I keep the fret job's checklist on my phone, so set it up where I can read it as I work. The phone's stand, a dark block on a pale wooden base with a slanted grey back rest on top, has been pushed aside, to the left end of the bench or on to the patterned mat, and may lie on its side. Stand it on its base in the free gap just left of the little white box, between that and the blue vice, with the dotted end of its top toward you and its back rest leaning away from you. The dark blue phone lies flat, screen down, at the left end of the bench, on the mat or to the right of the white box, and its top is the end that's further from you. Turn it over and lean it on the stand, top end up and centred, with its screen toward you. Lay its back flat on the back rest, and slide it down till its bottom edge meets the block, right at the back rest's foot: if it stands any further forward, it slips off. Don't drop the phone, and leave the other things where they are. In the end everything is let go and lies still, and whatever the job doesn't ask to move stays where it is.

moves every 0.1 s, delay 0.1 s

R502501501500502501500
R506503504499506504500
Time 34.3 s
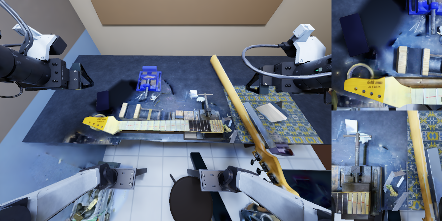C563 R576559303501589546600498503098 L428559305502589546600498501098

R513506508498512508500
R522510514496520514500
R530513518496528520500
R537514520496535525500
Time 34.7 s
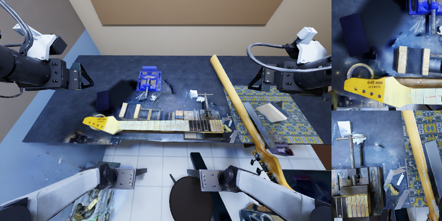C563 R582562305500591542599505489098 L428559305502589546600498501098

R543516519497541528500
R550517517498546532500
R557520514498550534500
R563523510499554537500
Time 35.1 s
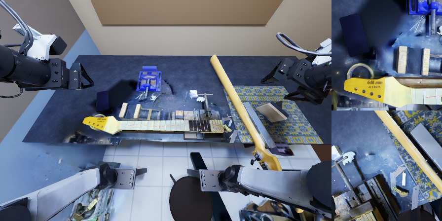C563 R602571309492593537575530441098 L428559305502589546600498501098

R567525504499556538500
R569527497500557539500
R570527490501558539500
R568527484502557539500
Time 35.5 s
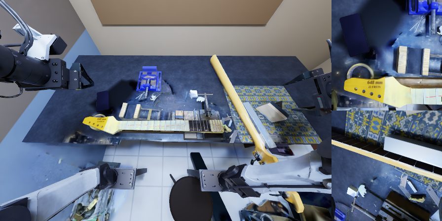C563 R623582307483590540523543413098 L428559305502589546600498501098

R564527479503554539500
R559525475504550537500
R551524473505546534500
R542520474506540531500
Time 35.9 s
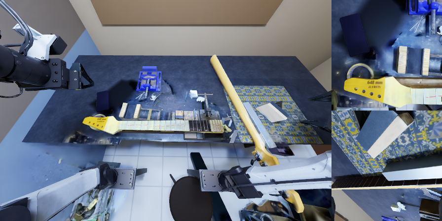C563 R648594295478582553450538422098 L428559305502589546600498501098

R534515477506534526500
R526511484505526521500
R515506491505518516500
R506501499504510510500
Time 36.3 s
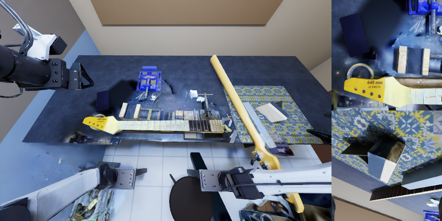C563 R658600286480576562422526443098 L428559305502589546600498501098

R501498503503505507500
R499498505502502505500
R498498504502501504500
R497500504502501504500
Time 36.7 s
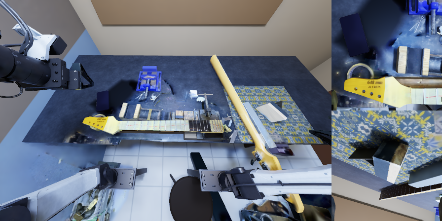C563 R659600286481574564419525447098 L428559305502589546600498501098

R496501503502500505500
R497501503501500504500
R497501502500500503500
R497499501
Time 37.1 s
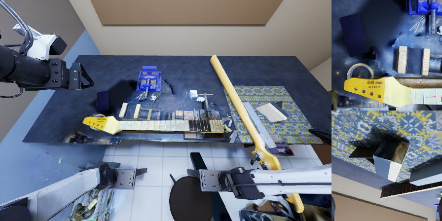C563 R659600287479573565418523447098 L428559305502589546600498501098

R497498501
R498498501
hold
hold
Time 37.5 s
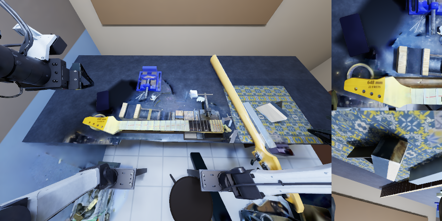C563 R658600287478573565418522447098 L428559305502589546600498501098

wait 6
R499504505499500502500
R498510510498500504500
R496520519496501508500
R495531526494502512500
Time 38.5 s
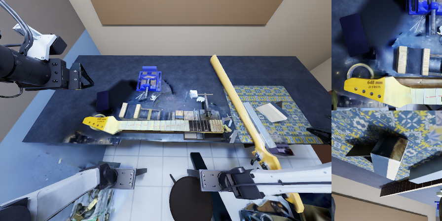C563 R657600289477573565418521447098 L428559305502589546600498501098

R496535525494502513500
R497539525494503512500
R498537523494503510500
R499531519495503508500
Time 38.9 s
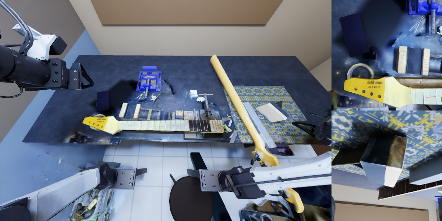C563 R654608298468572561416508446098 L428559305502589546600498501098

R498530517496503505500
R498528513497503503500
R497526511498502502500
R498522507
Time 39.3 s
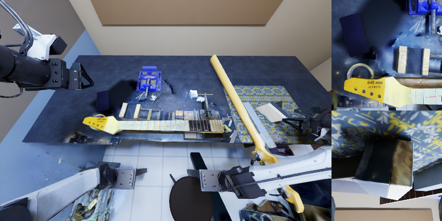C563 R651615304464572559415502447098 L428559305502589546600498501098

R499518505
R498518503
R496517503
R495515504
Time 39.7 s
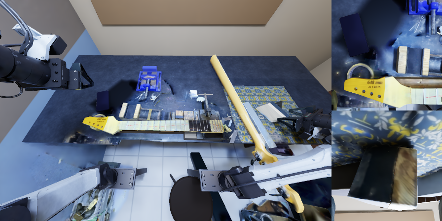C563 R650619306464572559415501448098 L428559305502589546600498501098

R496512504
R496510503
R497507502
R498504501
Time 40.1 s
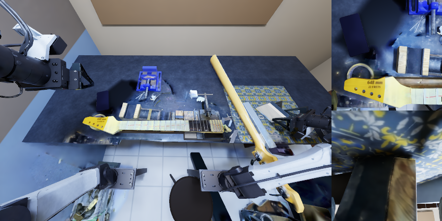C563 R648623307463572558415499448098 L428559305502589546600498501098

hold
R501497500
R501497500
R501497499
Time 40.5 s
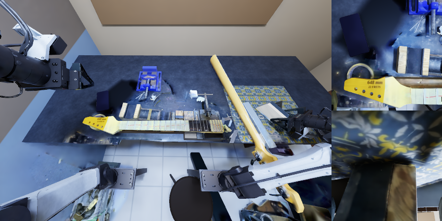C563 R648624307463572559415499448098 L428559305502589546600498501098

R501497499
R501497499
hold
hold
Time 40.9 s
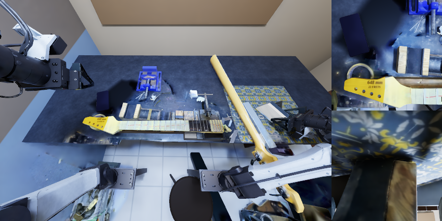C563 R648623308464572559415500448098 L428559305502589546600498501098

hold
hold
R500501499499500500460
R500501499499500500460
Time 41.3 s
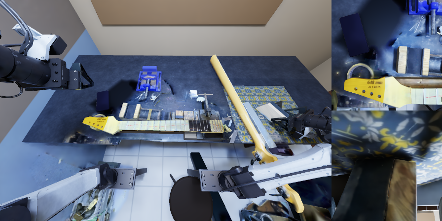C563 R648623308465572559415501448089 L428559305502589546600498501098

R500501499499500500460
R498502499499500501479
R498502499499500501479
R498502499499500501480
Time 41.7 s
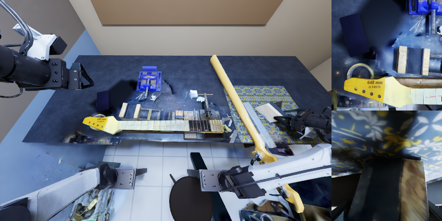C563 R648623308465572559415501448060 L428559305502589547600498501098

R499502499
R498502499
R498502499
R498502499
R498502499
R499502499
R499502499
R499502499
R499502499
R499502499
R499501499
R499501499
R499501499
R499501499
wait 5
R498496499
R497491499
R496479498500500498490
R495468498501499496490
R495454500504498490490
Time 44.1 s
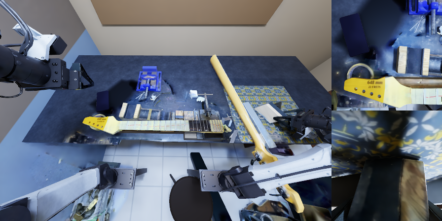C563 R646622306463574556415497448060 L428559305502589547600498501098

R497441504508496485490
R500442508511496484490
R501439512514494479490
R499440513515493476490
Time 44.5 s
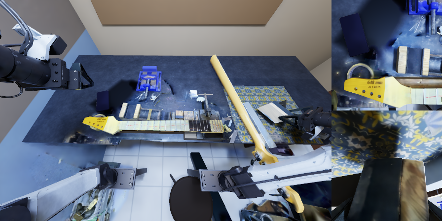C563 R644613304468577555415502447060 L428559305502589547600498501098

R500451513514493478490
R501446516516492474490
R501443517518491471490
R503452516516492475490
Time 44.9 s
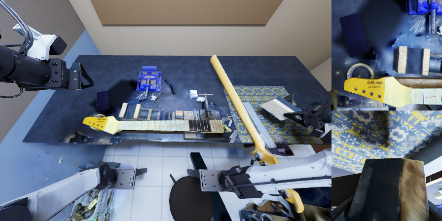C563 R640602303476579557420517443060 L428559305502589547600498501098

R500447517517492472490
R498444518518491469490
R491442518519490466490
R488435520520489463490
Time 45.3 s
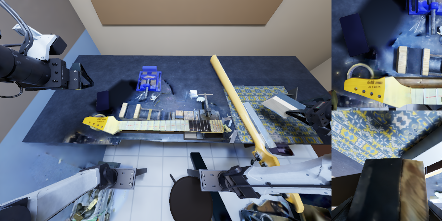C563 R635595303484579559426530440060 L428559305502589547600498501098

R487435522521488462490
R487437522521488461490
R485440522521489461490
R484441523521489461490
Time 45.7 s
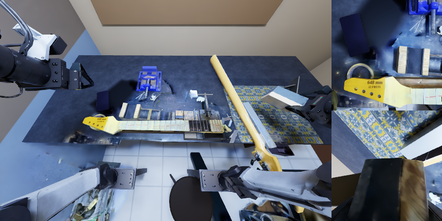C563 R625584304496577564441550436060 L428559305502589547600498501098

R495447522520491468490
R495446523521491467490
R492446523521491466490
R493450521519492469490
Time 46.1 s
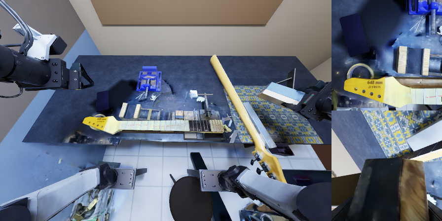C563 R616579305505573569457564436060 L428559305502589547600498501098

R487443523521491468490 L503499501500499498500
R487440524523492465490 L506498503500498497500
R490445522522493469490 L506498503500498497500
R485442522523492468490 L513495506499495493500
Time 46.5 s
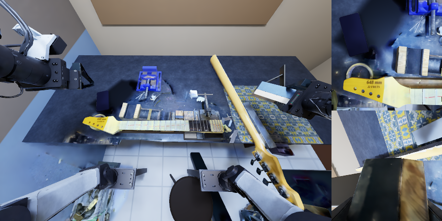C563 R607577306511568572474572436060 L428559305502589546600497502098

R485438523524493466490 L519492509499492489500
R489441522524494469490 L518492508499493490500
R483439523525493469490 L523493507497490486500
R481437523527494467490 L528492508496488483500
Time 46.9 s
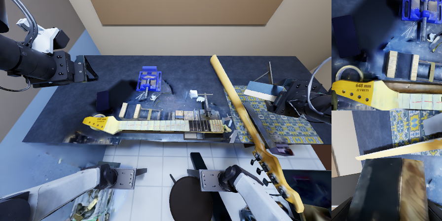C563 R597575308516563576492577437060 L433557308506588547599490507098

R486439522526495470490 L526492507496490484500
R481435521528494471490 L528492507496489482500
R480432521529495470490 L531492506494487481500
R484434520529497473490 L528493505495489483500
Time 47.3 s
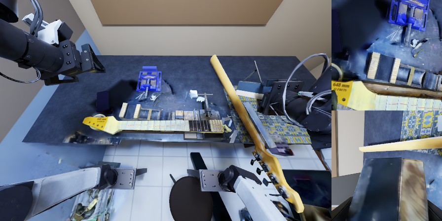C563 R587573310521556580516579441060 L441554312515588546595474518098

R477433520530496474490 L530493506494489482475
R477432519531497473490 L531493505493488481475
R482433517531498477490 L527493505494489483486
R477432517532497478490 L531492505493489482500
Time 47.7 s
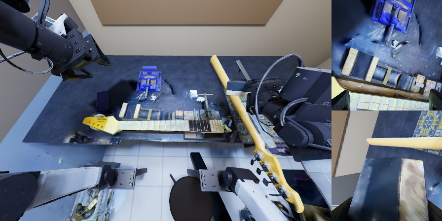C563 R577573312521549585537576447060 L448552315523586545588462528074

R475431516534498478490 L532492504492488481500
R479431515533499482490 L528493504493490484500
R474432514533498483490 L531493503492490482500
R474430513534499484490 L533492504491489481500
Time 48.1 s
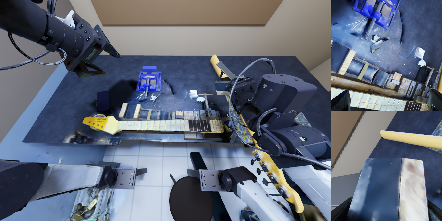C563 R567572314521539590558569457060 L457549317532584544578451538074

R478433511533500487490 L529493504492491484500
R473438511532498488490 L531493504491490483500
R471438510532498487490 L533492504490489481500
R478438508531499492490 L528492503492491484500
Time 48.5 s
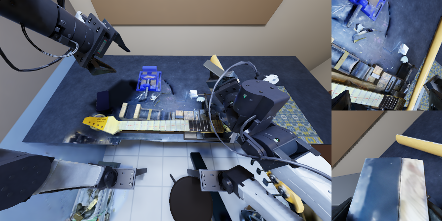C563 R557570317520527594574559468060 L466547319540581542566443548074

R472439507531497492490 L532491504491490483500
R471439506532497491490 L535489505490489481500
R478440504530499495490 L530491505492491484500
R472443503529496494490 L533491505491490483500
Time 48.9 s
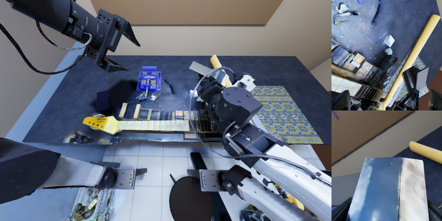C563 R544571320515515598589542480060 L476545320550577539550437559074

R472441502530496494490 L535490505490489482500
R478442500529497499490 L529491505492492485500
R477445499527495499490 L527491505492493486500
R482444498527496500490 L522492505493493487500
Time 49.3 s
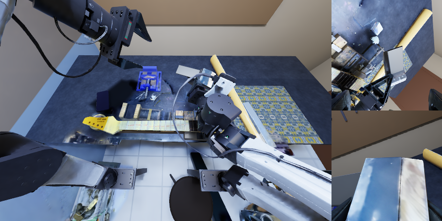C563 R536571321510507599595529488060 L484543320556574538538436567074

R480445498527495500490 L522492504494494488500
R485447497525496503490 L518494502495496491500
R488447496524496505490 L514497502496497493500
R490446495524496507490 L510498503496498495500
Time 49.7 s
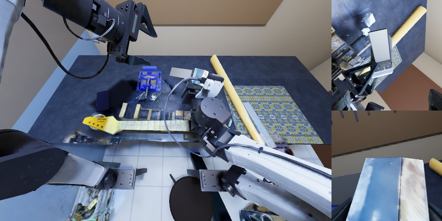C563 R530571322506501600598517494060 L488541321560570539527437572074

R489448495523495507490 L510499503497499495500
R490451494522495507490 L509499502497499496500
R490452494521495507490 L509499501497500496500
R492451494521495509490 L508499501498500497500
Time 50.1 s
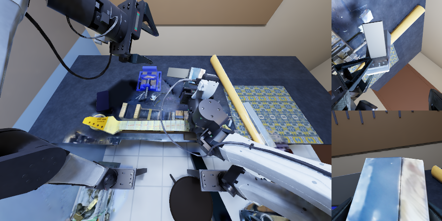C563 R527570323504497600599510496060 L490541322561569539524437574074

R492451494520495510490 L507500501498501497500
R491451494520495510490 L506499501
R492452494520495510490 L505499501
R494452494520495511490 L505500501
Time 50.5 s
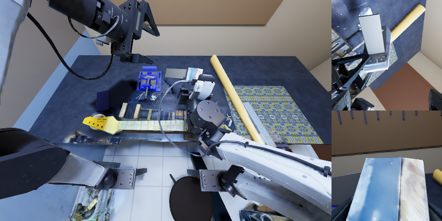C563 R525571323502495600600505499060 L491541322562569538522438575074

R497450493519496512490 L504500502
R498450493519496513490 L504500501
R499450493519496514490 L503499501
R499450493519496514490 L501498500
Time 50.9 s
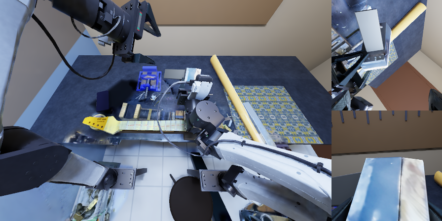C563 R524570323501494600600504500060 L491541322563568537522439576074

R500453493518497514490
R501456493516498513490
R502461494514499512490
R503465495512499511490
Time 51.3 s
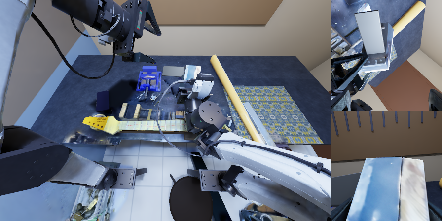C563 R523566323498488599600507503060 L492541322564568537522438575074

R504469495511500510490
R504475496509500509490
R504482497507500507490
R503490498504500504490
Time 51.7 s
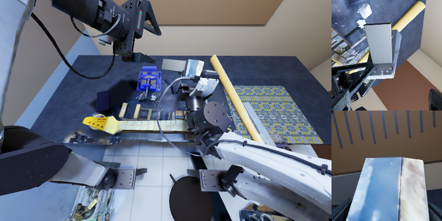C563 R523560322499481598599513504060 L492541322564568537522438575074

R502495499502500502490
hold
hold
R500503501
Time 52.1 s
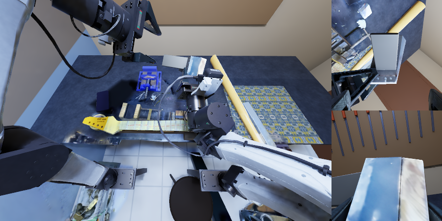C563 R524558321499478598599516504060 L492541322564568537522438575074

R500503501
R500503501
R499503501
R499503500
R499503500
R500503501
R500503501
R499502500 L505507503
R499503500 L510512505500500499500
R499503500 L519522510500500498500
R500503501 L524525514502500496500
R500502501 L522515514505500495500
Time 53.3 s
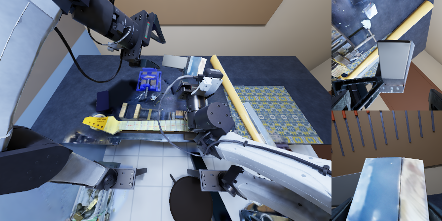C563 R524558321499478598599516505060 L497551324564570531524443579074

R500502501 L519506515507499495500
R499502500 L517498514508498495500
L516499512507498496500
L512501509505498497500
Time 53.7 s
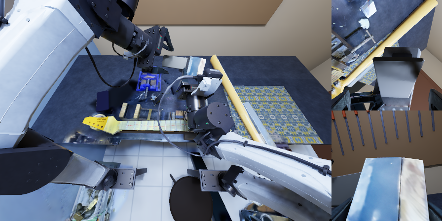C563 R524558322499478598599516504060 L502555327566568532523441577074

L509502509504497498500
L508502509503497498500
L507503508503498499500
L507505508502498500500
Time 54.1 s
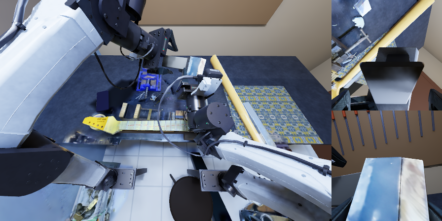C563 R524558322499478598599516504060 L505556329567566534522438576074

L506507508
L506510508
L506510508
L504508506
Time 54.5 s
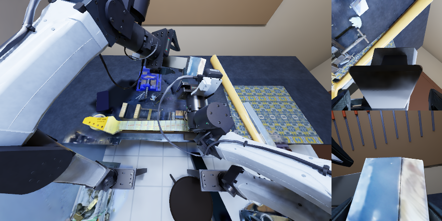C563 R524558322499478598599516504060 L507557330568565535522437575074

L503506505
L501505504
L501505504
L500505504
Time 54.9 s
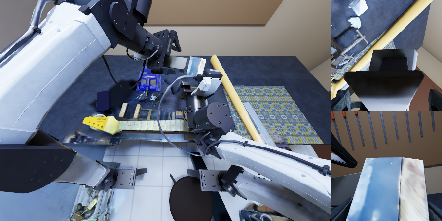C563 R524558322499478598599516504060 L508558330568565535522437575074

L500505504
L500504503
L500502502
hold
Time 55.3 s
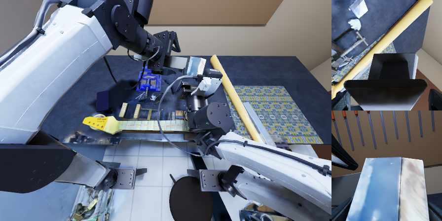C563 R524558322499478598599516504060 L508559331567565536521437575074

hold
hold
hold
hold
L500500499500500500460
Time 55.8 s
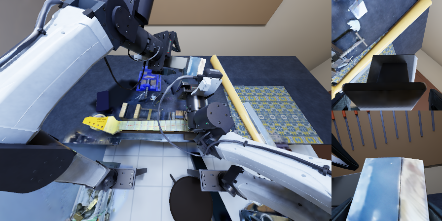C563 R524558322499478598599516504060 L508559331567565536521437575074

L500500499500500500460
L500500500500500500467
L500498501501500499482
L500498501501500499482
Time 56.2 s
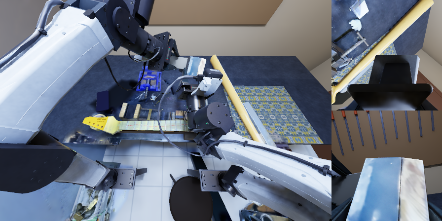C563 R524558322499478598599516504060 L508559331566566536521438575040

L500499501501500499482
R500500500500500500540 L500498501
R500500500500500500540 L500498501
R499501500500500500528 L500495500
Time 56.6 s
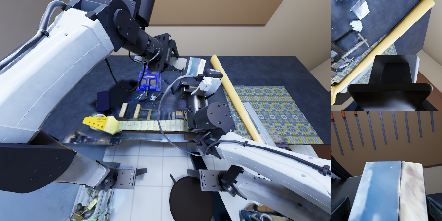C563 R524558321500478597599517504084 L508561331566566535521439576040

R499504501 L502490500502501498490
R498506502 L502489500502501498490
R498506502498500498500 L502490500502501498490
R498506502498500498500 L502490500502501498490
R498506502498500498500 L502491500502501498490
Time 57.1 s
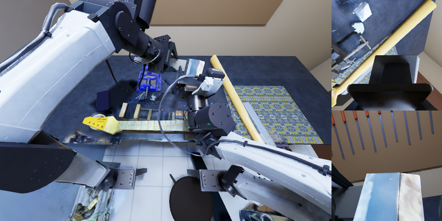C563 R524557321500476597598518504098 L508561331565567536521439576040

R498506502498500498500 L502492500
R499505501 L502495499
R499504498 L501497499
R500503494
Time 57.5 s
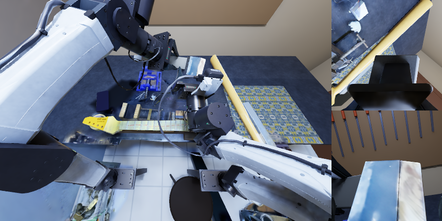C563 R524558321499478597599516504098 L508559331566566536521437575040

R500505483
R503508473
R508510462 L501501500501501501490
R512507457500504501500 L501503501502502503490
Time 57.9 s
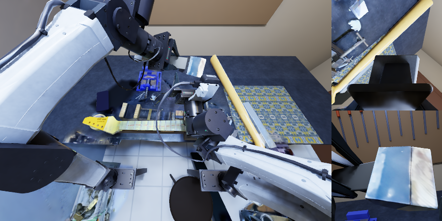C563 R521561315495480598599514508098 L508559331567565536521438575040

R515503467501505502500 L501503502502502503490
R518502472499506502500 L502508505504504508490
R520504474497506501500 L503515507505507512490
R521504479494505500500 L503523510507509518490
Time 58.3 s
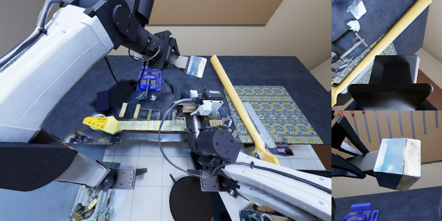C563 R522561304495479598598516508098 L509559332566566536526435572040

R522506488491504498500 L501529511508510522490
R523509498488504496500 L499531512510511525490
R520513501486503494500 L497531512510512526490
R518512504485502494500 L496530512511512527490
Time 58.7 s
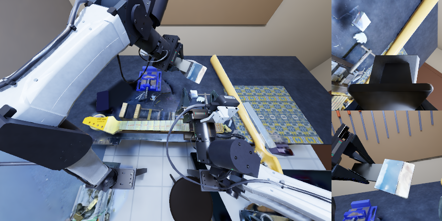C563 R527559300496484599598518507098 L512564335560573534542435564040

R517512504484501494500 L495530512511512527490
R517512504483500494500 L494531512511512528490
R517513502482499494500 L494532512511512528490
R520513502479498494500 L494531513511512529490
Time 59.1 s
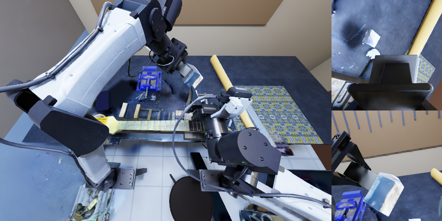C563 R533558301498496600599515503098 L514571339548580535563440549040

R522513501478498495500 L493531513511511529490
R523513500478498496500 L492530514512511529490
R520517498478497495500 L491530513512511529490
R516517497481497496500 L491528515512511529490
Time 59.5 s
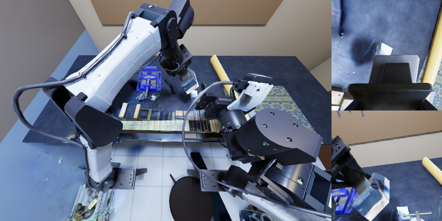C563 R541557303498513599599512501098 L517578342536585538581451534040

R512513496485497497500 L492527517512511529490
R506510496490498499500 L492526517513511529490
R502507497494498500500 L490527516513511530490
R501504498497500501500 L490526517513511530490
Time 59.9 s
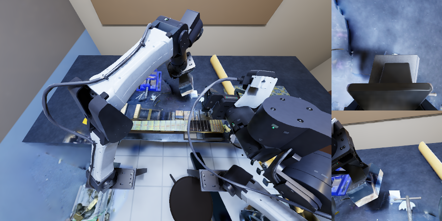C563 R544561302495528596600508502098 L519585345522587544594469515040

R502501499 L491528519513511530490
R503498500 L492534520512509527490
R504496501 L493537520511507525490
R503495501 L494541519509504520490
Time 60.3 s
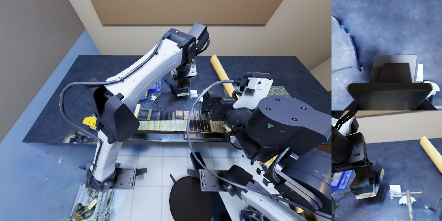C563 R544562302495530595600508503098 L520592348513586549599484502040

R503495501 L494541518507501516490
R503497501 L493536515505500513490
R502498501 L492532512504498511490
L491527510504498510490
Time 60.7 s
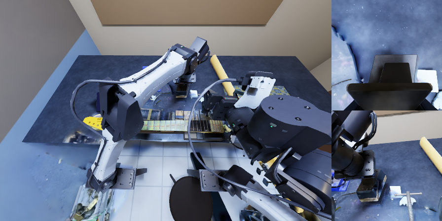C563 R544561302495530595600510502098 L522602352508585552600492497040

L490525508504497509490
L489526506503497510490
L488522505503497510490
L488521504502497510490
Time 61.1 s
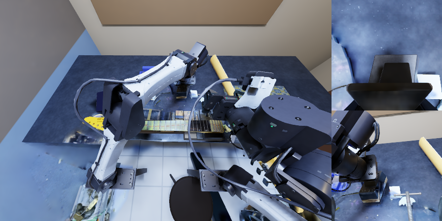C563 R545561302496530595600510501098 L523606353509584553600492496040

L487520503502497510490
L487522503502497510490
L486522502502497510490
L486522501502497510490
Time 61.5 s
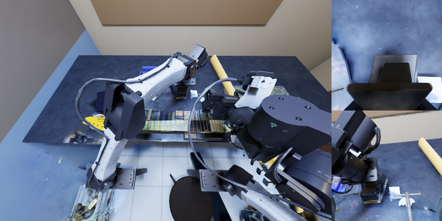C563 R545561302496529596600510501098 L523608354509584554600492496040

L486520502502497510490
L486516502502497509490
L487513502502497509490
L486513502502497510490
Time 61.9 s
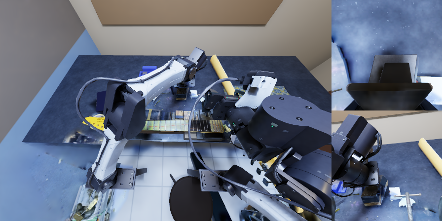C563 R545561302496529596600510501098 L523610354509584554600492496040

L485513501502497510490
L485513501502497510490
L485513501502497510490
L487511501501497509490
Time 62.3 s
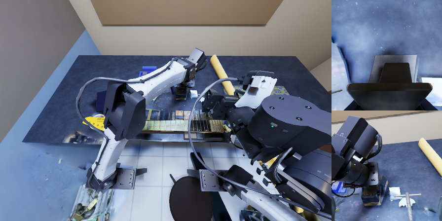C563 R545561302496529596600510501098 L522612354506584554600495496040

L490507501501497507490
L491506501501498505490
L492505500500498504490
L493505500499499503490
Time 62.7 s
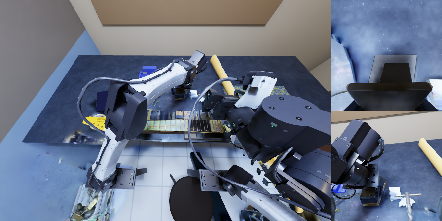C563 R545561302496529596600510501098 L522612354503583556600498497040

L495505499
L496505499
L496505498
L496505498
L496505498
L496505498
L496505498
L496505498
L497505498
L497504498
L497504498
L497504498
L497504499
L498504499
L498504499
L498503499
L498503499
L498503499
L498503499
L498503499
L498503499
L498503499
L498503499
L499503499
L499503499
L499503499
L499503498
L499503498499500501540
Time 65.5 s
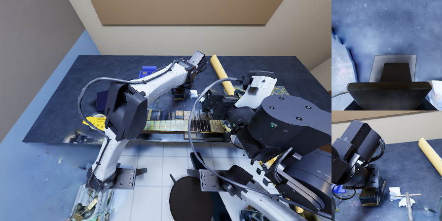C563 R545561302496529596600510501098 L521612354502583556600499498040

L499502498499500501540
L501500500500500500540
L513486504505501495520
L500500500500500500514
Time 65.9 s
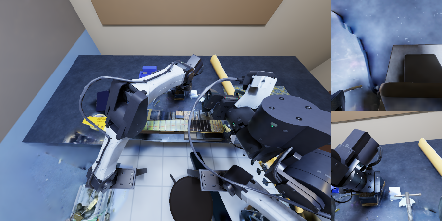C563 R545561302496529596600510501098 L516617353495586551600506500088

L500500500500500500505
hold
L502499500
L502500500
L502497498
L503495497
L504489494
L504482490
L505469482
L507457475
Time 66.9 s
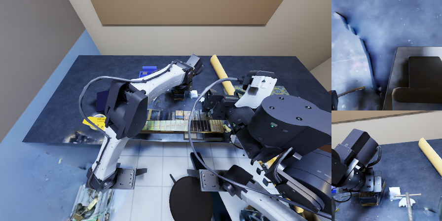C563 R545561302496529596600510501098 L515617353494586551600506500097

L503444468
L501432466503500497500
L492428471506499494500
L482430478509497492500
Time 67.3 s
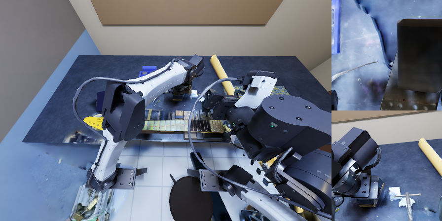C563 R545561302496529596600510501098 L512612344488589545599513499097

L484442486510497491500
L480455494510497490500
L477464498510496490500
L473467499511496490500
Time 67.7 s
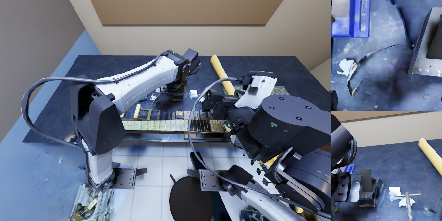C563 R545561302496529596600510501098 L499605336485589543599515503097

L488463504512498489500
L491461506514500488500
L489463507514500488500
L479468503513500488500
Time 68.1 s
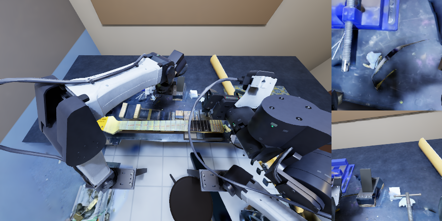C563 R545561302496529596600510501098 L488604333483589543599515507097

L488466506512500488500
L490466507513501488500
L490467507513502488500
L482472503512501488500
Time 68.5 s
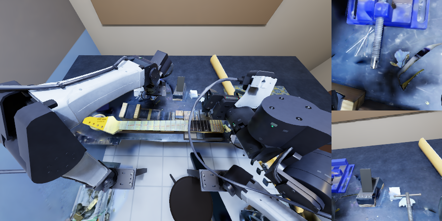C563 R545561302496529596600510501098 L477604332482588543598515511097

L489470506513501489500
L490469508514501489500
L489471508514502489500
L482473506513502489500
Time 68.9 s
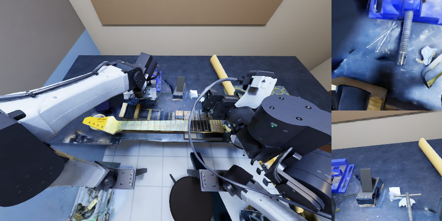C563 R545561302496529596600510501098 L465605329482588543598513514097

L488471509514502490500
L490471510514502490500
L488473510515503490500
L481475508514502491500
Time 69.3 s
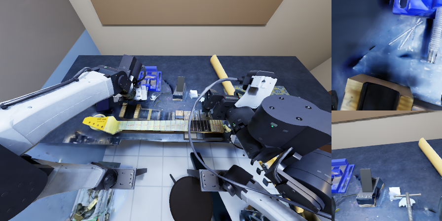C563 R545561302496529596600510501098 L455605326482589543598512517097

L487473511514502492500
L489472514515503492500
L487474514516504492500
L478476510515503492500
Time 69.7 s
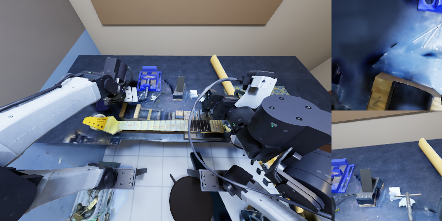C563 R545561302496529596600510501098 L442607323482589542597510520097

L486473513516503493500
L487472516516504494500
L485474516517504495500
L476477514516503495500
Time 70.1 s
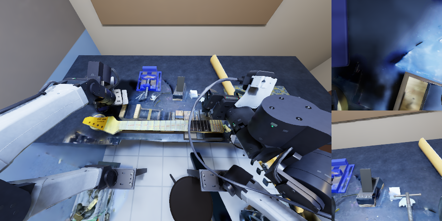C563 R545561302496529596600510501098 L432609321483589542597507524097

L484474516516503496500
L484473518517504496500
L482475519518505497500
L476478517518504497500
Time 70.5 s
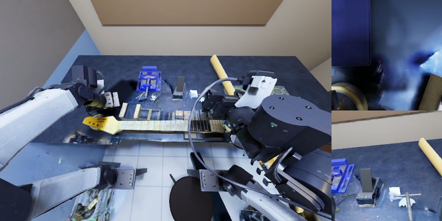C563 R545561302496529596600510501098 L421611318484590541596505527097

L481475519517504498500
L487473522518505499500
L490473524518506499500
L489475522517505500500
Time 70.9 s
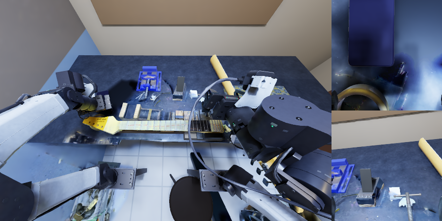C563 R545561302496529596600510501098 L412613316484589542595504530097

L491475522516505500500
L494475523516505500500
L497476524515505500500
L498477524514504500500
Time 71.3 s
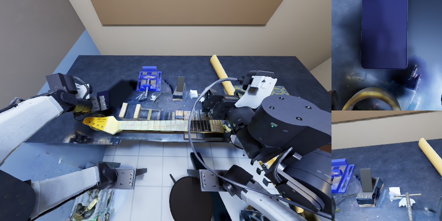C563 R545561302496529596600510501098 L408613315484588544595503530097

L498478523514504501500
L497477523514504501500
L496477523515504501500
L498477523514504501500
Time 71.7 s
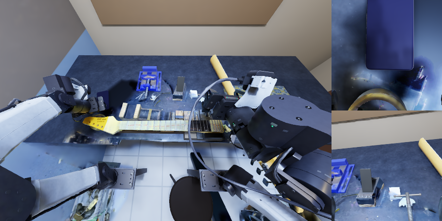C563 R545561302496529596600510501098 L405614315484588544595502531097

L501476524514504501500
L503475525514504501500
L503475525514504501500
L503475524514504501500
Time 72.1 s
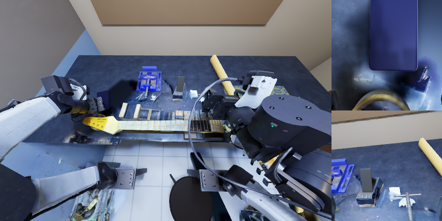C563 R545561302496529596600510501098 L404614314484588544595502531097

L503475524514504501500
L503476522513504501500
L502478518511503502500
L500481513508502502500
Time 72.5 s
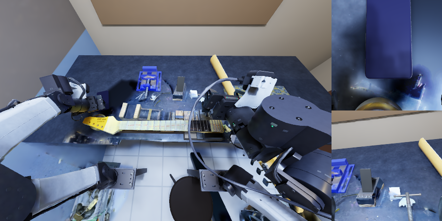C563 R545561302496529596600510501098 L405612317486586550596499529097

L499485509505501502500
L499491505
L500496502
hold
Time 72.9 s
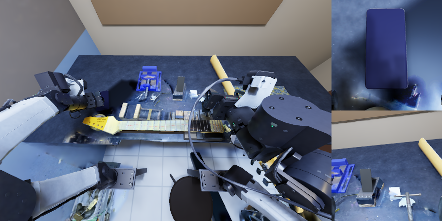C563 R545561302496529596600510501098 L404608320485582555596499527097

hold
hold
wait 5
L498506504
L496510509
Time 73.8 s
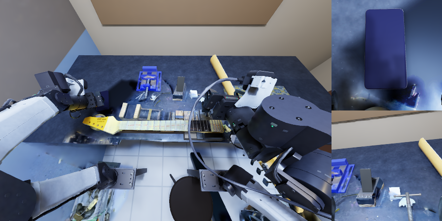C563 R545561302496529596600510501098 L405608320485582555596499527097

L493520520
L490530528
L490530527
L490529527
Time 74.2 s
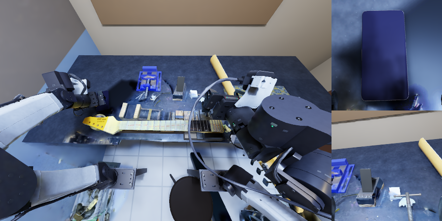C563 R545561302496529596600510501098 L404615326487584553597499526097

L490525526502498501500
L490523525503498502500
L492524519502498501500
L493522514502497501500
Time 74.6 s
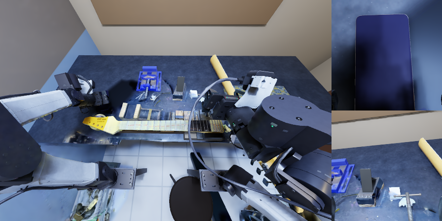C563 R545561302496529596600510501098 L402622332486583554597500525097

L494520511502497500500
L495518509
L496517506
L497517504
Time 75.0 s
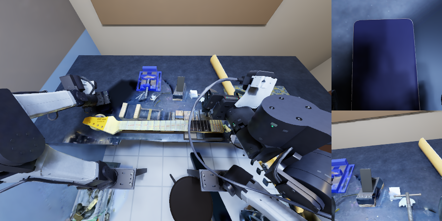C563 R545561302496529596600510501098 L401625335485582555597500526097

L498519503
L499520502
L499520500
L499520499
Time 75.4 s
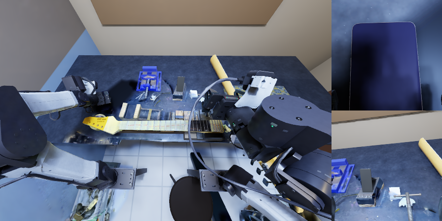C563 R545561302496529596600510501098 L400627336485581556597500526097

L499517498
L500517497498498499500
L500516496497498499500
L500516495497498499500
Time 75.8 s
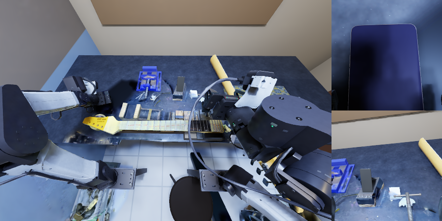C563 R545561302496529596600510501098 L400628337484581557597500526097

L500516495497498499500
L500516495497498499500
L501514495497498498500
L501510495
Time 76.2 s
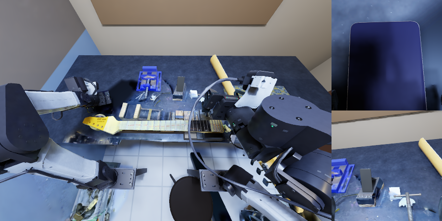C563 R545561302496529596600510501098 L400630337484582555596500527097

L501505496
L501503498
L500501499
L501502498
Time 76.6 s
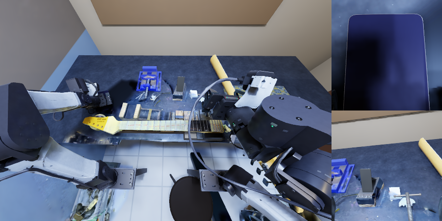C563 R545561302496529596600510501098 L400631336484582555596500528097

L501502498
L501501498
L501501498
L501502498
L501501498
L501501498
L501501498
L501501498
L501501498499501500461
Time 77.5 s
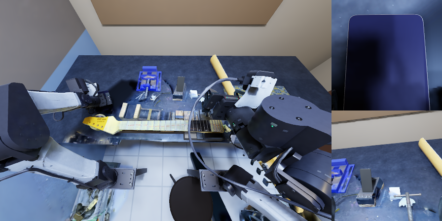C563 R545561302496529596600510501098 L400631336484582555596500528097

L501502498499501500461
L501501499500501500478
L500501499500500500485
L501501499500500500485
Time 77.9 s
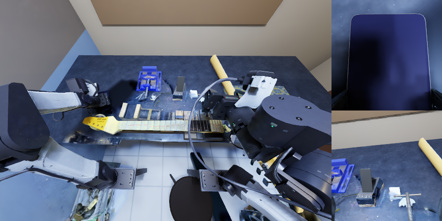C563 R545561302496529596600510501098 L400631336484582555596500529074

L501501499500500500485
L501496499
L500491499
R498499502500499502500 L500477499
R495498504500498504500 L500464499
R489497509501497509500 L500450501
R484494514501496513500 L497438507503500501490
R483491514502496514500 L495434515507500503490
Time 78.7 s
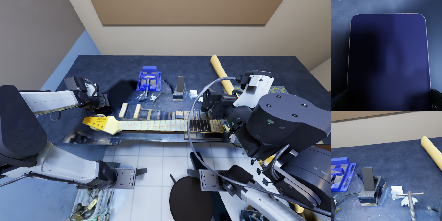C563 R543562303494530595599512502098 L401628332487587548596499528074

R478486518503494519500 L498429519510501501490
R474480522505492524500 L504429520511501499490
R478478518505494521500 L504442518510501499490
R475475519506492524500 L516445521513502494490
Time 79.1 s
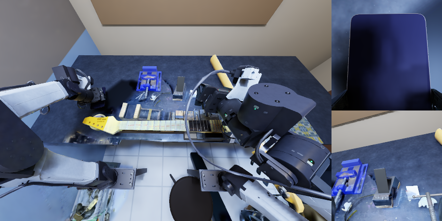C563 R538564310486531594596528506098 L402615333488587548596498528074

R473470521506491527500 L525448524514503490490
R472470524506490529500 L536448528516504485490
R471467525506489529500 L541445532519505482490
R476469518506490524500 L534448530519504485490
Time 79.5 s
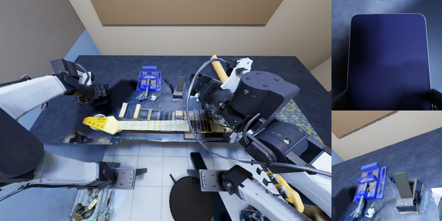C563 R531563318473528592588547511098 L411611336501587550596485525074

R477469517506490524500 L535449528519504484490
R478466518507489525500 L537447528519504482490
R481469516506490522500 L532448527518504485490
R481471517505489522500 L536445528519505483490
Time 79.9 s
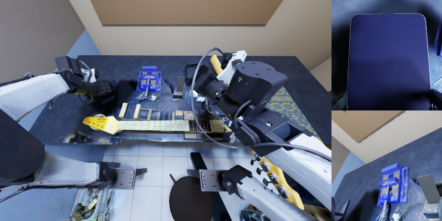C563 R526561324462523590576564516098 L422608338517583553592467522074

R480470516505487523500 L539443528519505482490
R482470514506489520500 L534444527519505484490
R483472514505488521500 L537441527519506483490
R483472514505486522500 L540438526520507481490
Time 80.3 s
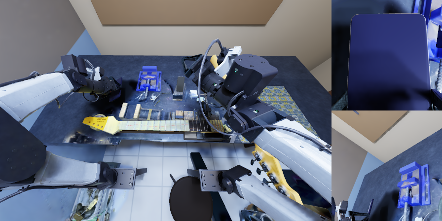C563 R522560329452517586563575520098 L431606340529579554587454520074

R487472513505488519500 L534440525520506484490
R487474513504486519500 L538438523519507482490
R486473512504484520500 L541438521519508480490
R489474510504486517500 L536441519518508483490
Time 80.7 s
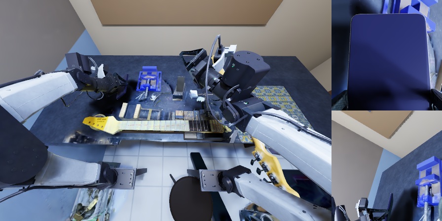C563 R518559335441509580545586524098 L442602342545570555577438515074

R490479508503484517500 L540440517518509481490
R490480507503482517500 L543440514517510480490
R492480506504484515500 L537443513516509482490
R494485505502483514500 L541443509515510481490
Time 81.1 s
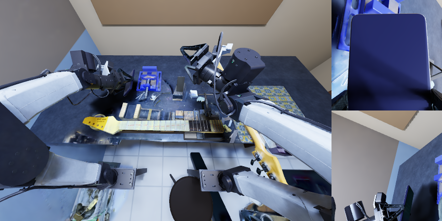C563 R517560339432503573530592525098 L452597343557561555568428510074

R495486503502480514500 L543444506514511479490
R497485502503483512500 L537448506514510481490
R499492500501481511500 L540448502513512480490
R500496497500479510500 L542447500513512479490
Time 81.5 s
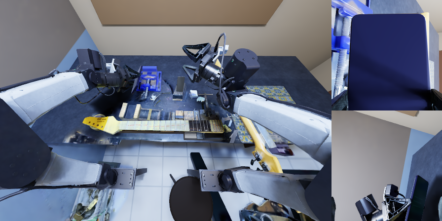C563 R517562342421496562513596524098 L464591343571549551554416505074

R501495497501481509500 L536450500513511482490
R505503496499481507500 L540449497512513481490
R507507492498479506500 L541447496512514479490
R506504492499481504500 L535450497512512482490
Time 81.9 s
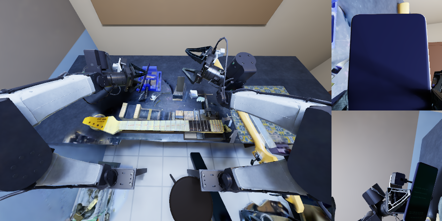C563 R519567343413492548501598519098 L474587342581537545541409502074

R507507492498482503500 L537452494511514481490
R505506490499483501500 L534454493510514482490
R505506490500485501500 L532456493510514483490
R504504492500489500500 L524462495510511487490
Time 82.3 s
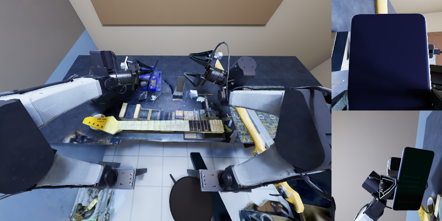C563 R522572342407492535496599513098 L484582340590524537526404499074

R503502494501492500500 L520464495510510488490
R502499495502494500500 L517466495510509489490
R503500498502495500500 L518467495510509490490
R503501499501496499500 L517468495511509491490
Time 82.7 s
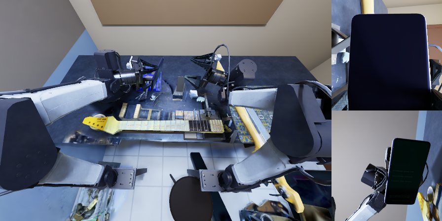C563 R522573340405492529495599511098 L489579339593517533519402499074

R503501500501497499500 L515469495511508492490
R502500500 L511471496511507493490
L510472496511506494490
R501499502 L510472496511506494490
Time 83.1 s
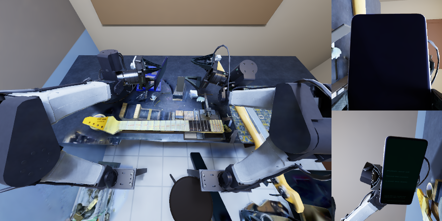C563 R523574339404492527495599511098 L492578337595513529513401499074

R501500502 L511473495511507493490
R501500503 L509474496511506494490
R501500502 L506475497511505495490
R501499501 L504475498511504497490
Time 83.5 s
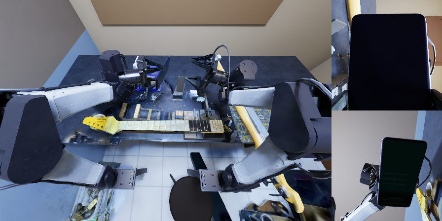C563 R523574340404492526495599511098 L495577337596509526510400500074

L503475498511504497490
L503476498511504497490
L503476499511503497490
L503477500511503498490
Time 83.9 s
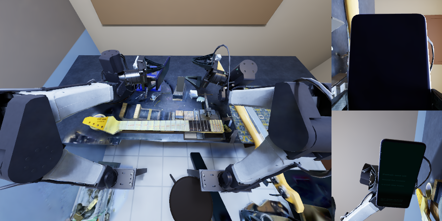C563 R523574340404492526495599512098 L495576336596508525509400499074

L502480500510502498490
L501483501508501499490
L500488501506500499490
L500493501
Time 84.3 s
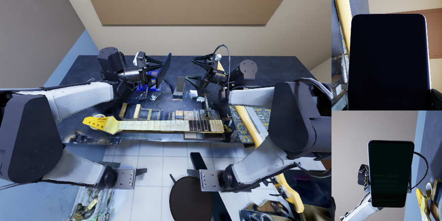C563 R523574340404492526495599512098 L496572336597505523507401491074

L500496501
L500498501
hold
hold
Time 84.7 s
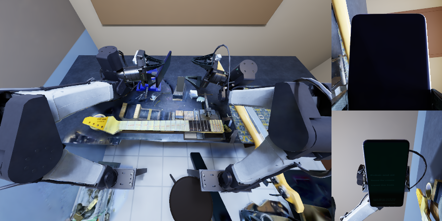C563 R523573340404492526495599512098 L496571336597504523507401489074

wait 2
R494499503
R488498505500499500500
R475497511499498500500
R464498515
R467502514
R468506515497501500500
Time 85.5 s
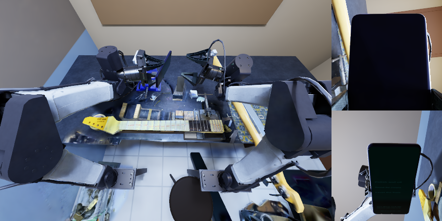C563 R514570342403491522494599514098 L496571336597504523507401489074

R472507516497502499500
R476506516497503499500
R476505512498502499500
R479506510498502499500
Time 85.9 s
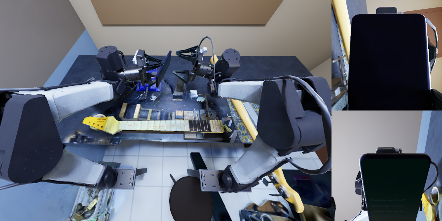C563 R507570345403492522494599512098 L496571336597504524507401489074

R481507510498503499500
R486507508
R488507507
R489506507
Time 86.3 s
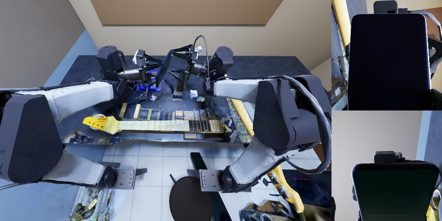C563 R502570347403492523495599511098 L496571336597504524507401489074

R488506507
R487505505
R490505504
R490505504
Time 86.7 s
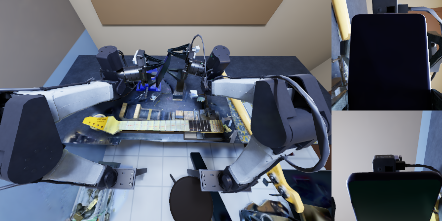C563 R500570348403492523495599511098 L496571336597504524507401489074

R490506505
R491506504
R493506503
R495506502
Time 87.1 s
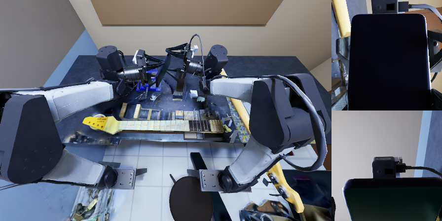C563 R498570348403492524495599511098 L496571336597504524507401489074

R496506502
R496505502
R496505502
R496505502
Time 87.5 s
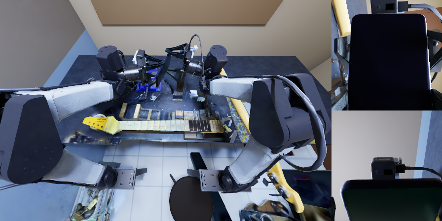C563 R498570349403493524495599510098 L496571336597504524507401489074

R497503501
hold
hold
hold
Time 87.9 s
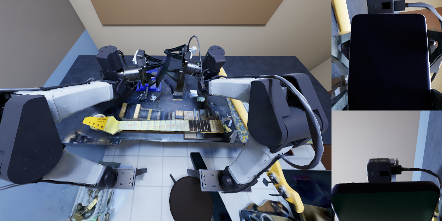C563 R497571349403493525496599510098 L496571336597504524507401489074

hold
R501499500501499501461
R500500499500499501461
R500500499500499501479
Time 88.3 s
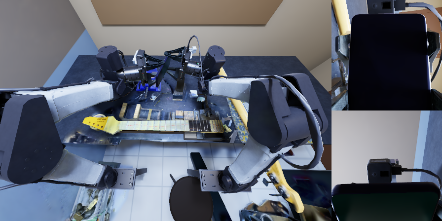C563 R497571349403493525496599510077 L496571336597504524507401490074

R501499499500500500486
R501499499501500500486
R501499499501500500486
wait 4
L500499499500500500524
L500499499500500500524
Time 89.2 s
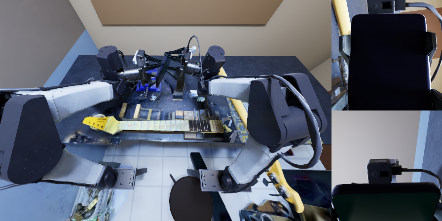C563 R497571349403493525496599510074 L496571336597504524507401490077

L500500499500500500518
L500506500
L500510501496500501500
L500510501496500501500
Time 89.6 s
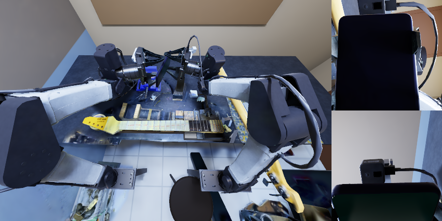C563 R497571349403493524496599511074 L496568336597503524506401486097

L497509500496500501500
L494509499497500501500
L486508497497500501500
L479507494
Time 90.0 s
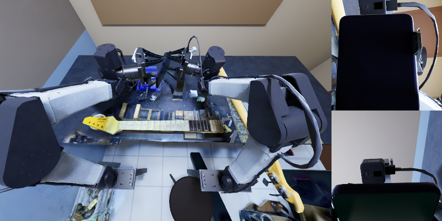C563 R497571349403493524496599511074 L495569336597503524506401487097

R500499499500500499490 L470506492
R501500499500500498490 L466505488498500503500
R502501498500501494490 L470504486499501505500
R503501497500502491490 L474505485499501507500
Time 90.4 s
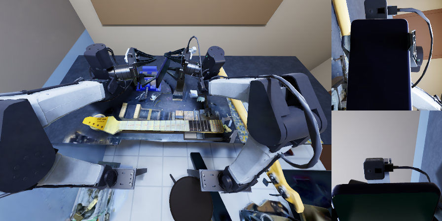C563 R497572349403494524497599511074 L487568335597505526508401488097

R505499495500504487490 L478506485498501508500
R507495493502504484490 L480504487498501508500
R508495494503505481490 L480504487499500509500
R509498495503506479490 L481504486498500509500
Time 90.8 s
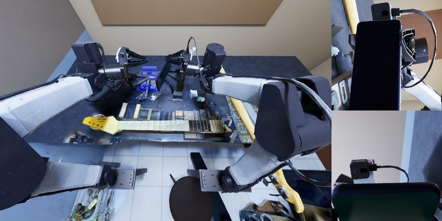C563 R498575347404506526509599511074 L480568333596512527516402487097

R510500496503507477490 L479505484498500510500
R511502494502507476490 L478505484498500511500
R512502492502506475490 L475505482498499512500
R513501491502506474490 L473506481497498513500
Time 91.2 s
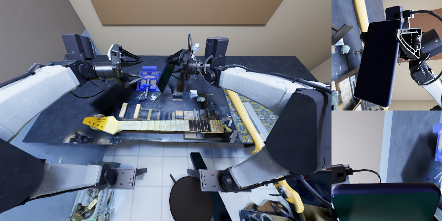C563 R502577347411529534534593511074 L473565330593521528526405485097

R512501489502506473490 L474509481496498513500
R511500487502505473490 L475509481496498513500
R511499487502505473490 L481510483496499511500
R513498487503506473490 L484510485496499509500
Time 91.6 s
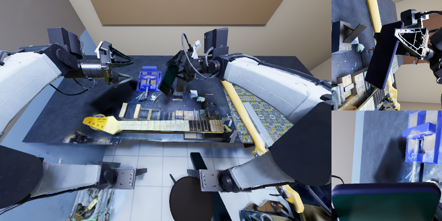C563 R505579346421548539555583510074 L466564328590531531537408485097

R514497488503506473490 L490510488495500506500
R515495488503506473490 L494508491496500503500
R515493489503506473490 L496506494496500502500
R516493489504507473490 L497506496496500501500
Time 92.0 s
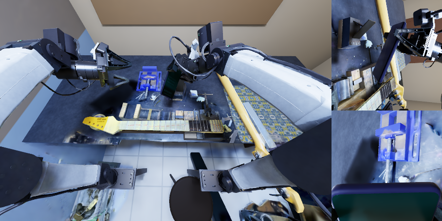C563 R509582344442568544578562507074 L464566325588536531542410486097

R517494489504507473490 L497505496497500500500
R518494489504507473490 L497505497497500500500
R519492490504508473490 L497504498
R519491492504508473490 L498504499
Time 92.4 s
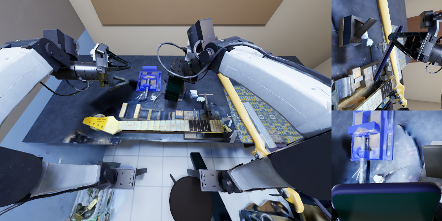C563 R511584341461579548591542505074 L463566324588537531542410487097

R516490494503506481490 L499503500
R516493495502506482490 L500503501
R516497495502506482490 L500502501
R514498495502506482490
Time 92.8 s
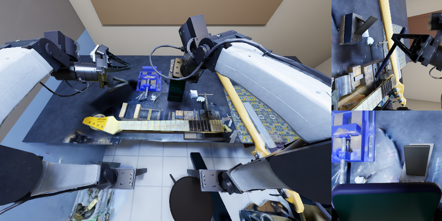C563 R515583339481583552598522501074 L463567324588537530542410488097

R512500495501506481490
R513500496501506480490
R513500497501506482490
R513500497501505485490
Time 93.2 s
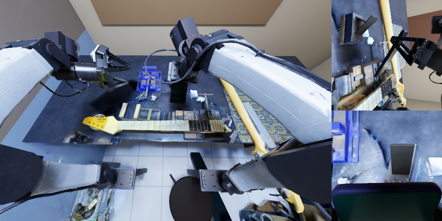C563 R516583338496584554600506498074 L463567324588537530542410488097

R511498497500505490490
R509497499500504493490
R506496499500503495490
R505497499500502496490
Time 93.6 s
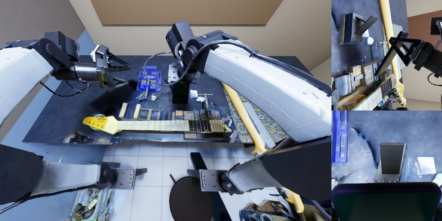C563 R518584337502584554600500496074 L463567324588537530542410488097

R504497499500502497490
R503497499
R502498499
hold
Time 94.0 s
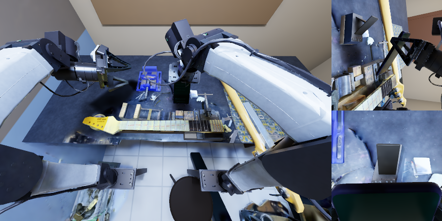C563 R519582337505584554600497495074 L463567324588537530542410488097

hold
hold
hold
hold
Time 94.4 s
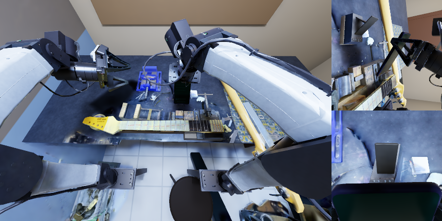C563 R519583337506584554600497495074 L463567324588537530542410488097

hold
R500501505503500500490
R501502510505500500490
R502505522512501500490
R503508532517501499490
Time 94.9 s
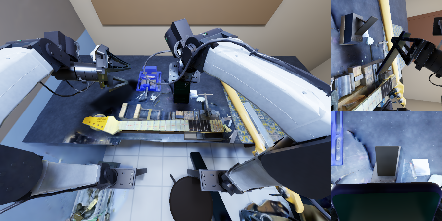C563 R519583339506582557600497494074 L463567324588537530542410488097

R505509540522501499490
R504501547527500499490
R505497550528500500490
R505493549526500500490
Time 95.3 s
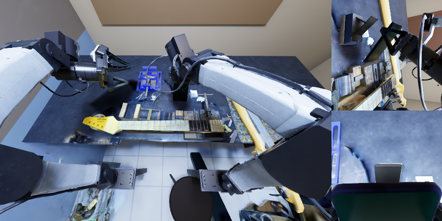C563 R519589346507573567600496493074 L463567324588537530542410488097

R502491540522500500490
R502495533516500500490
R502499526512500500490
R503501522509500500490
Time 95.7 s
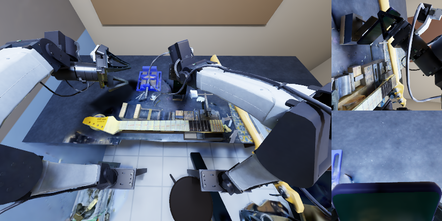C563 R520590357508561579600498492074 L463567324588537530542410488097

R504501516507500500490
R504503511505499500490
R503504509505499500490
R503505508504499500490
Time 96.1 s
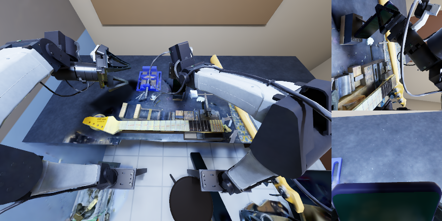C563 R520591360508558581600498492074 L463567324588537530542410488097

R503507505503499500490
R502508503
R502506502
R502505502503499500490
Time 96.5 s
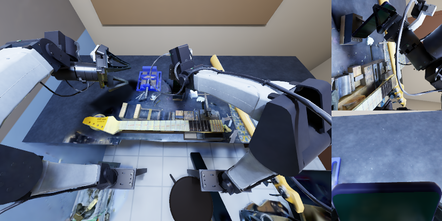C563 R520593361508558581600498492074 L463567324588537530542410488097

R502503502503499500490
R501502503503499500490
R501501503503499500490
R502500503503499500490
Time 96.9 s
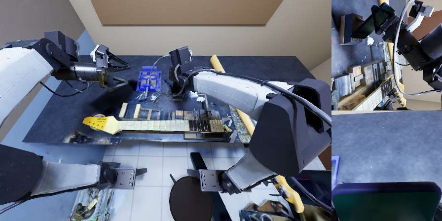C563 R520594361508558581600498492074 L463567324588537530542410488097

R502501503
R502501503
R502501502
R502501501
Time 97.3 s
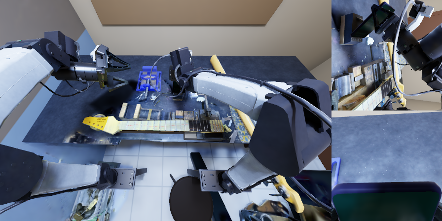C563 R520594361507556582600498492074 L463567324588537530542410488097

R502501500
R502502500
R502502499
R502502499
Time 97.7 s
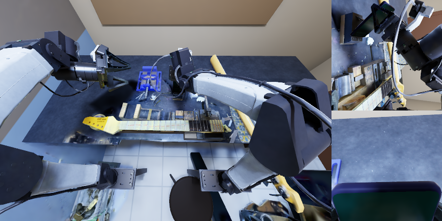C563 R520594361507555583600498493074 L463567324588537530542410488097

R502502499
R502502499
R502502499
R501502498
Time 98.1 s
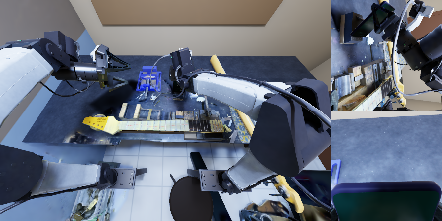C563 R520594362507555583600499493074 L463567324588537530542410488097

R501501498
R501501498
R501501498499501499525
R501502498499501499525
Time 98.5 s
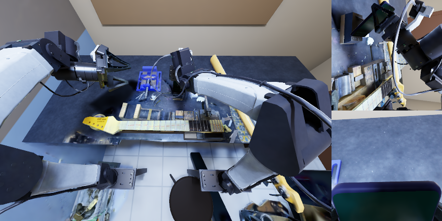C563 R520594362507555583600499493077 L463567324588537530542410488097

R500501498499500499519
R498500498
R497499499
R497498499
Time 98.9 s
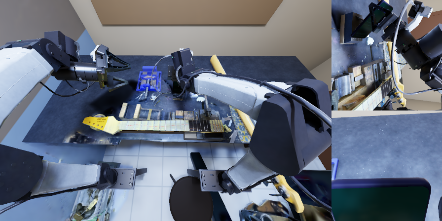C563 R521595361507556583600498492098 L463567324588537530542410488097

R498497498
R499495497
R498491492
R498487486
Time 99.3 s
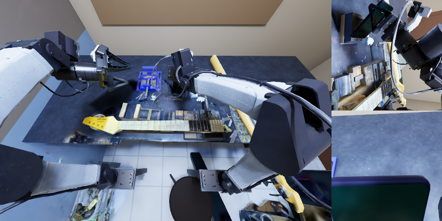C563 R522595361508556582600497492098 L463567324588537530542410488097

R496481478500500501500
R495477472499500501500
R495477468495500501500
R496481466491501501500
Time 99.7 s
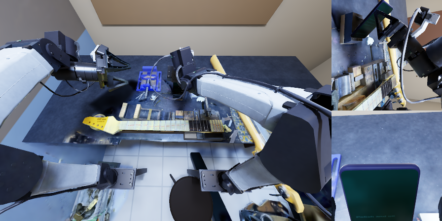C563 R520589354507557582600498493098 L463567324588537530542410488097

R499489474491501501500
R498490478489501501500
R498489479488501501500
R496487479487500502500
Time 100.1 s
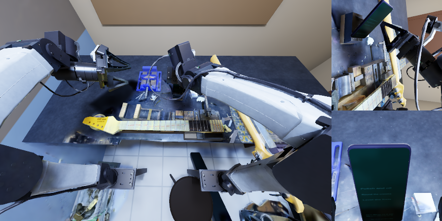C563 R521586347509565575600496491098 L463567324588537530542410488097

R494490483490499502500
R495495483490499502500
R495498484490499501500
R494495486491499502500
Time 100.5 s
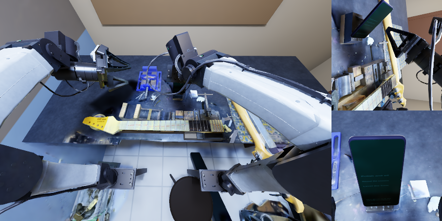C563 R521584343509571570599496491098 L463567324588537530542410488097

R493494487491498502500
R493498489492498502500
R493501489491498501500
R492502489491498501500
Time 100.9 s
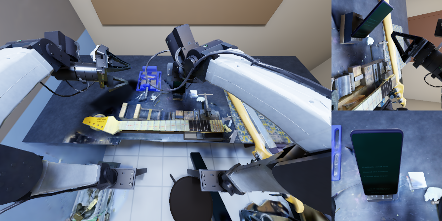C563 R521581339509576565600496491098 L463567324588537530542410488097

R492503492493499501500
R492505495495499501500
R493508497496499501500
R493507499496499501500
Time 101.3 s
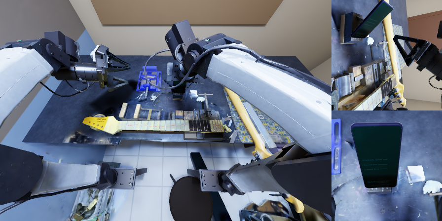C563 R521580338509578562600496491098 L463567324588537530542410488097

R493506500497498501500
R493506501497498501500
R494504501
R495501501
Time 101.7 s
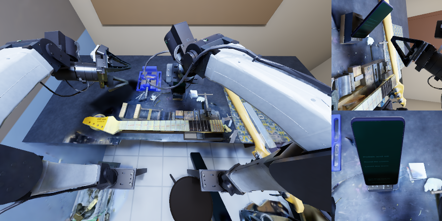C563 R520582337508580560600496492098 L463567324588537530542410488097

R497499500
hold
hold
hold
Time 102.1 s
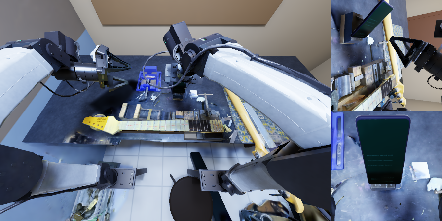C563 R519582338507580560600497493098 L463567324588537530542410488097

hold
hold
hold
hold
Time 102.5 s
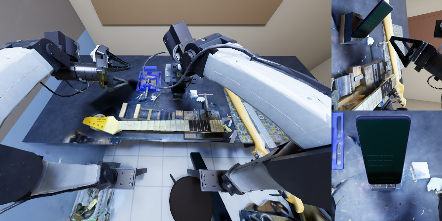C563 R519582338507580560600497493098 L463567324588537530542410488097

hold
hold
hold
hold
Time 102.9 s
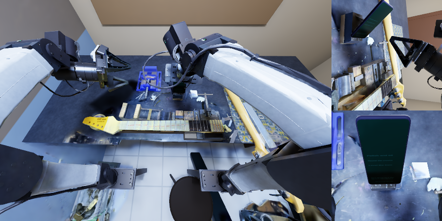C563 R519582338507580560600497493098 L463567324588537530542410488097

hold
hold
hold
hold
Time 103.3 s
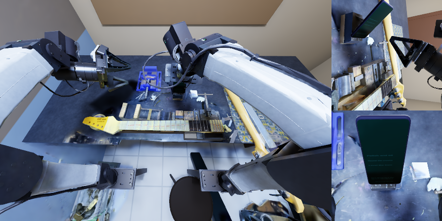C563 R519582338507580560600497493098 L463567324588537530542410488097

done
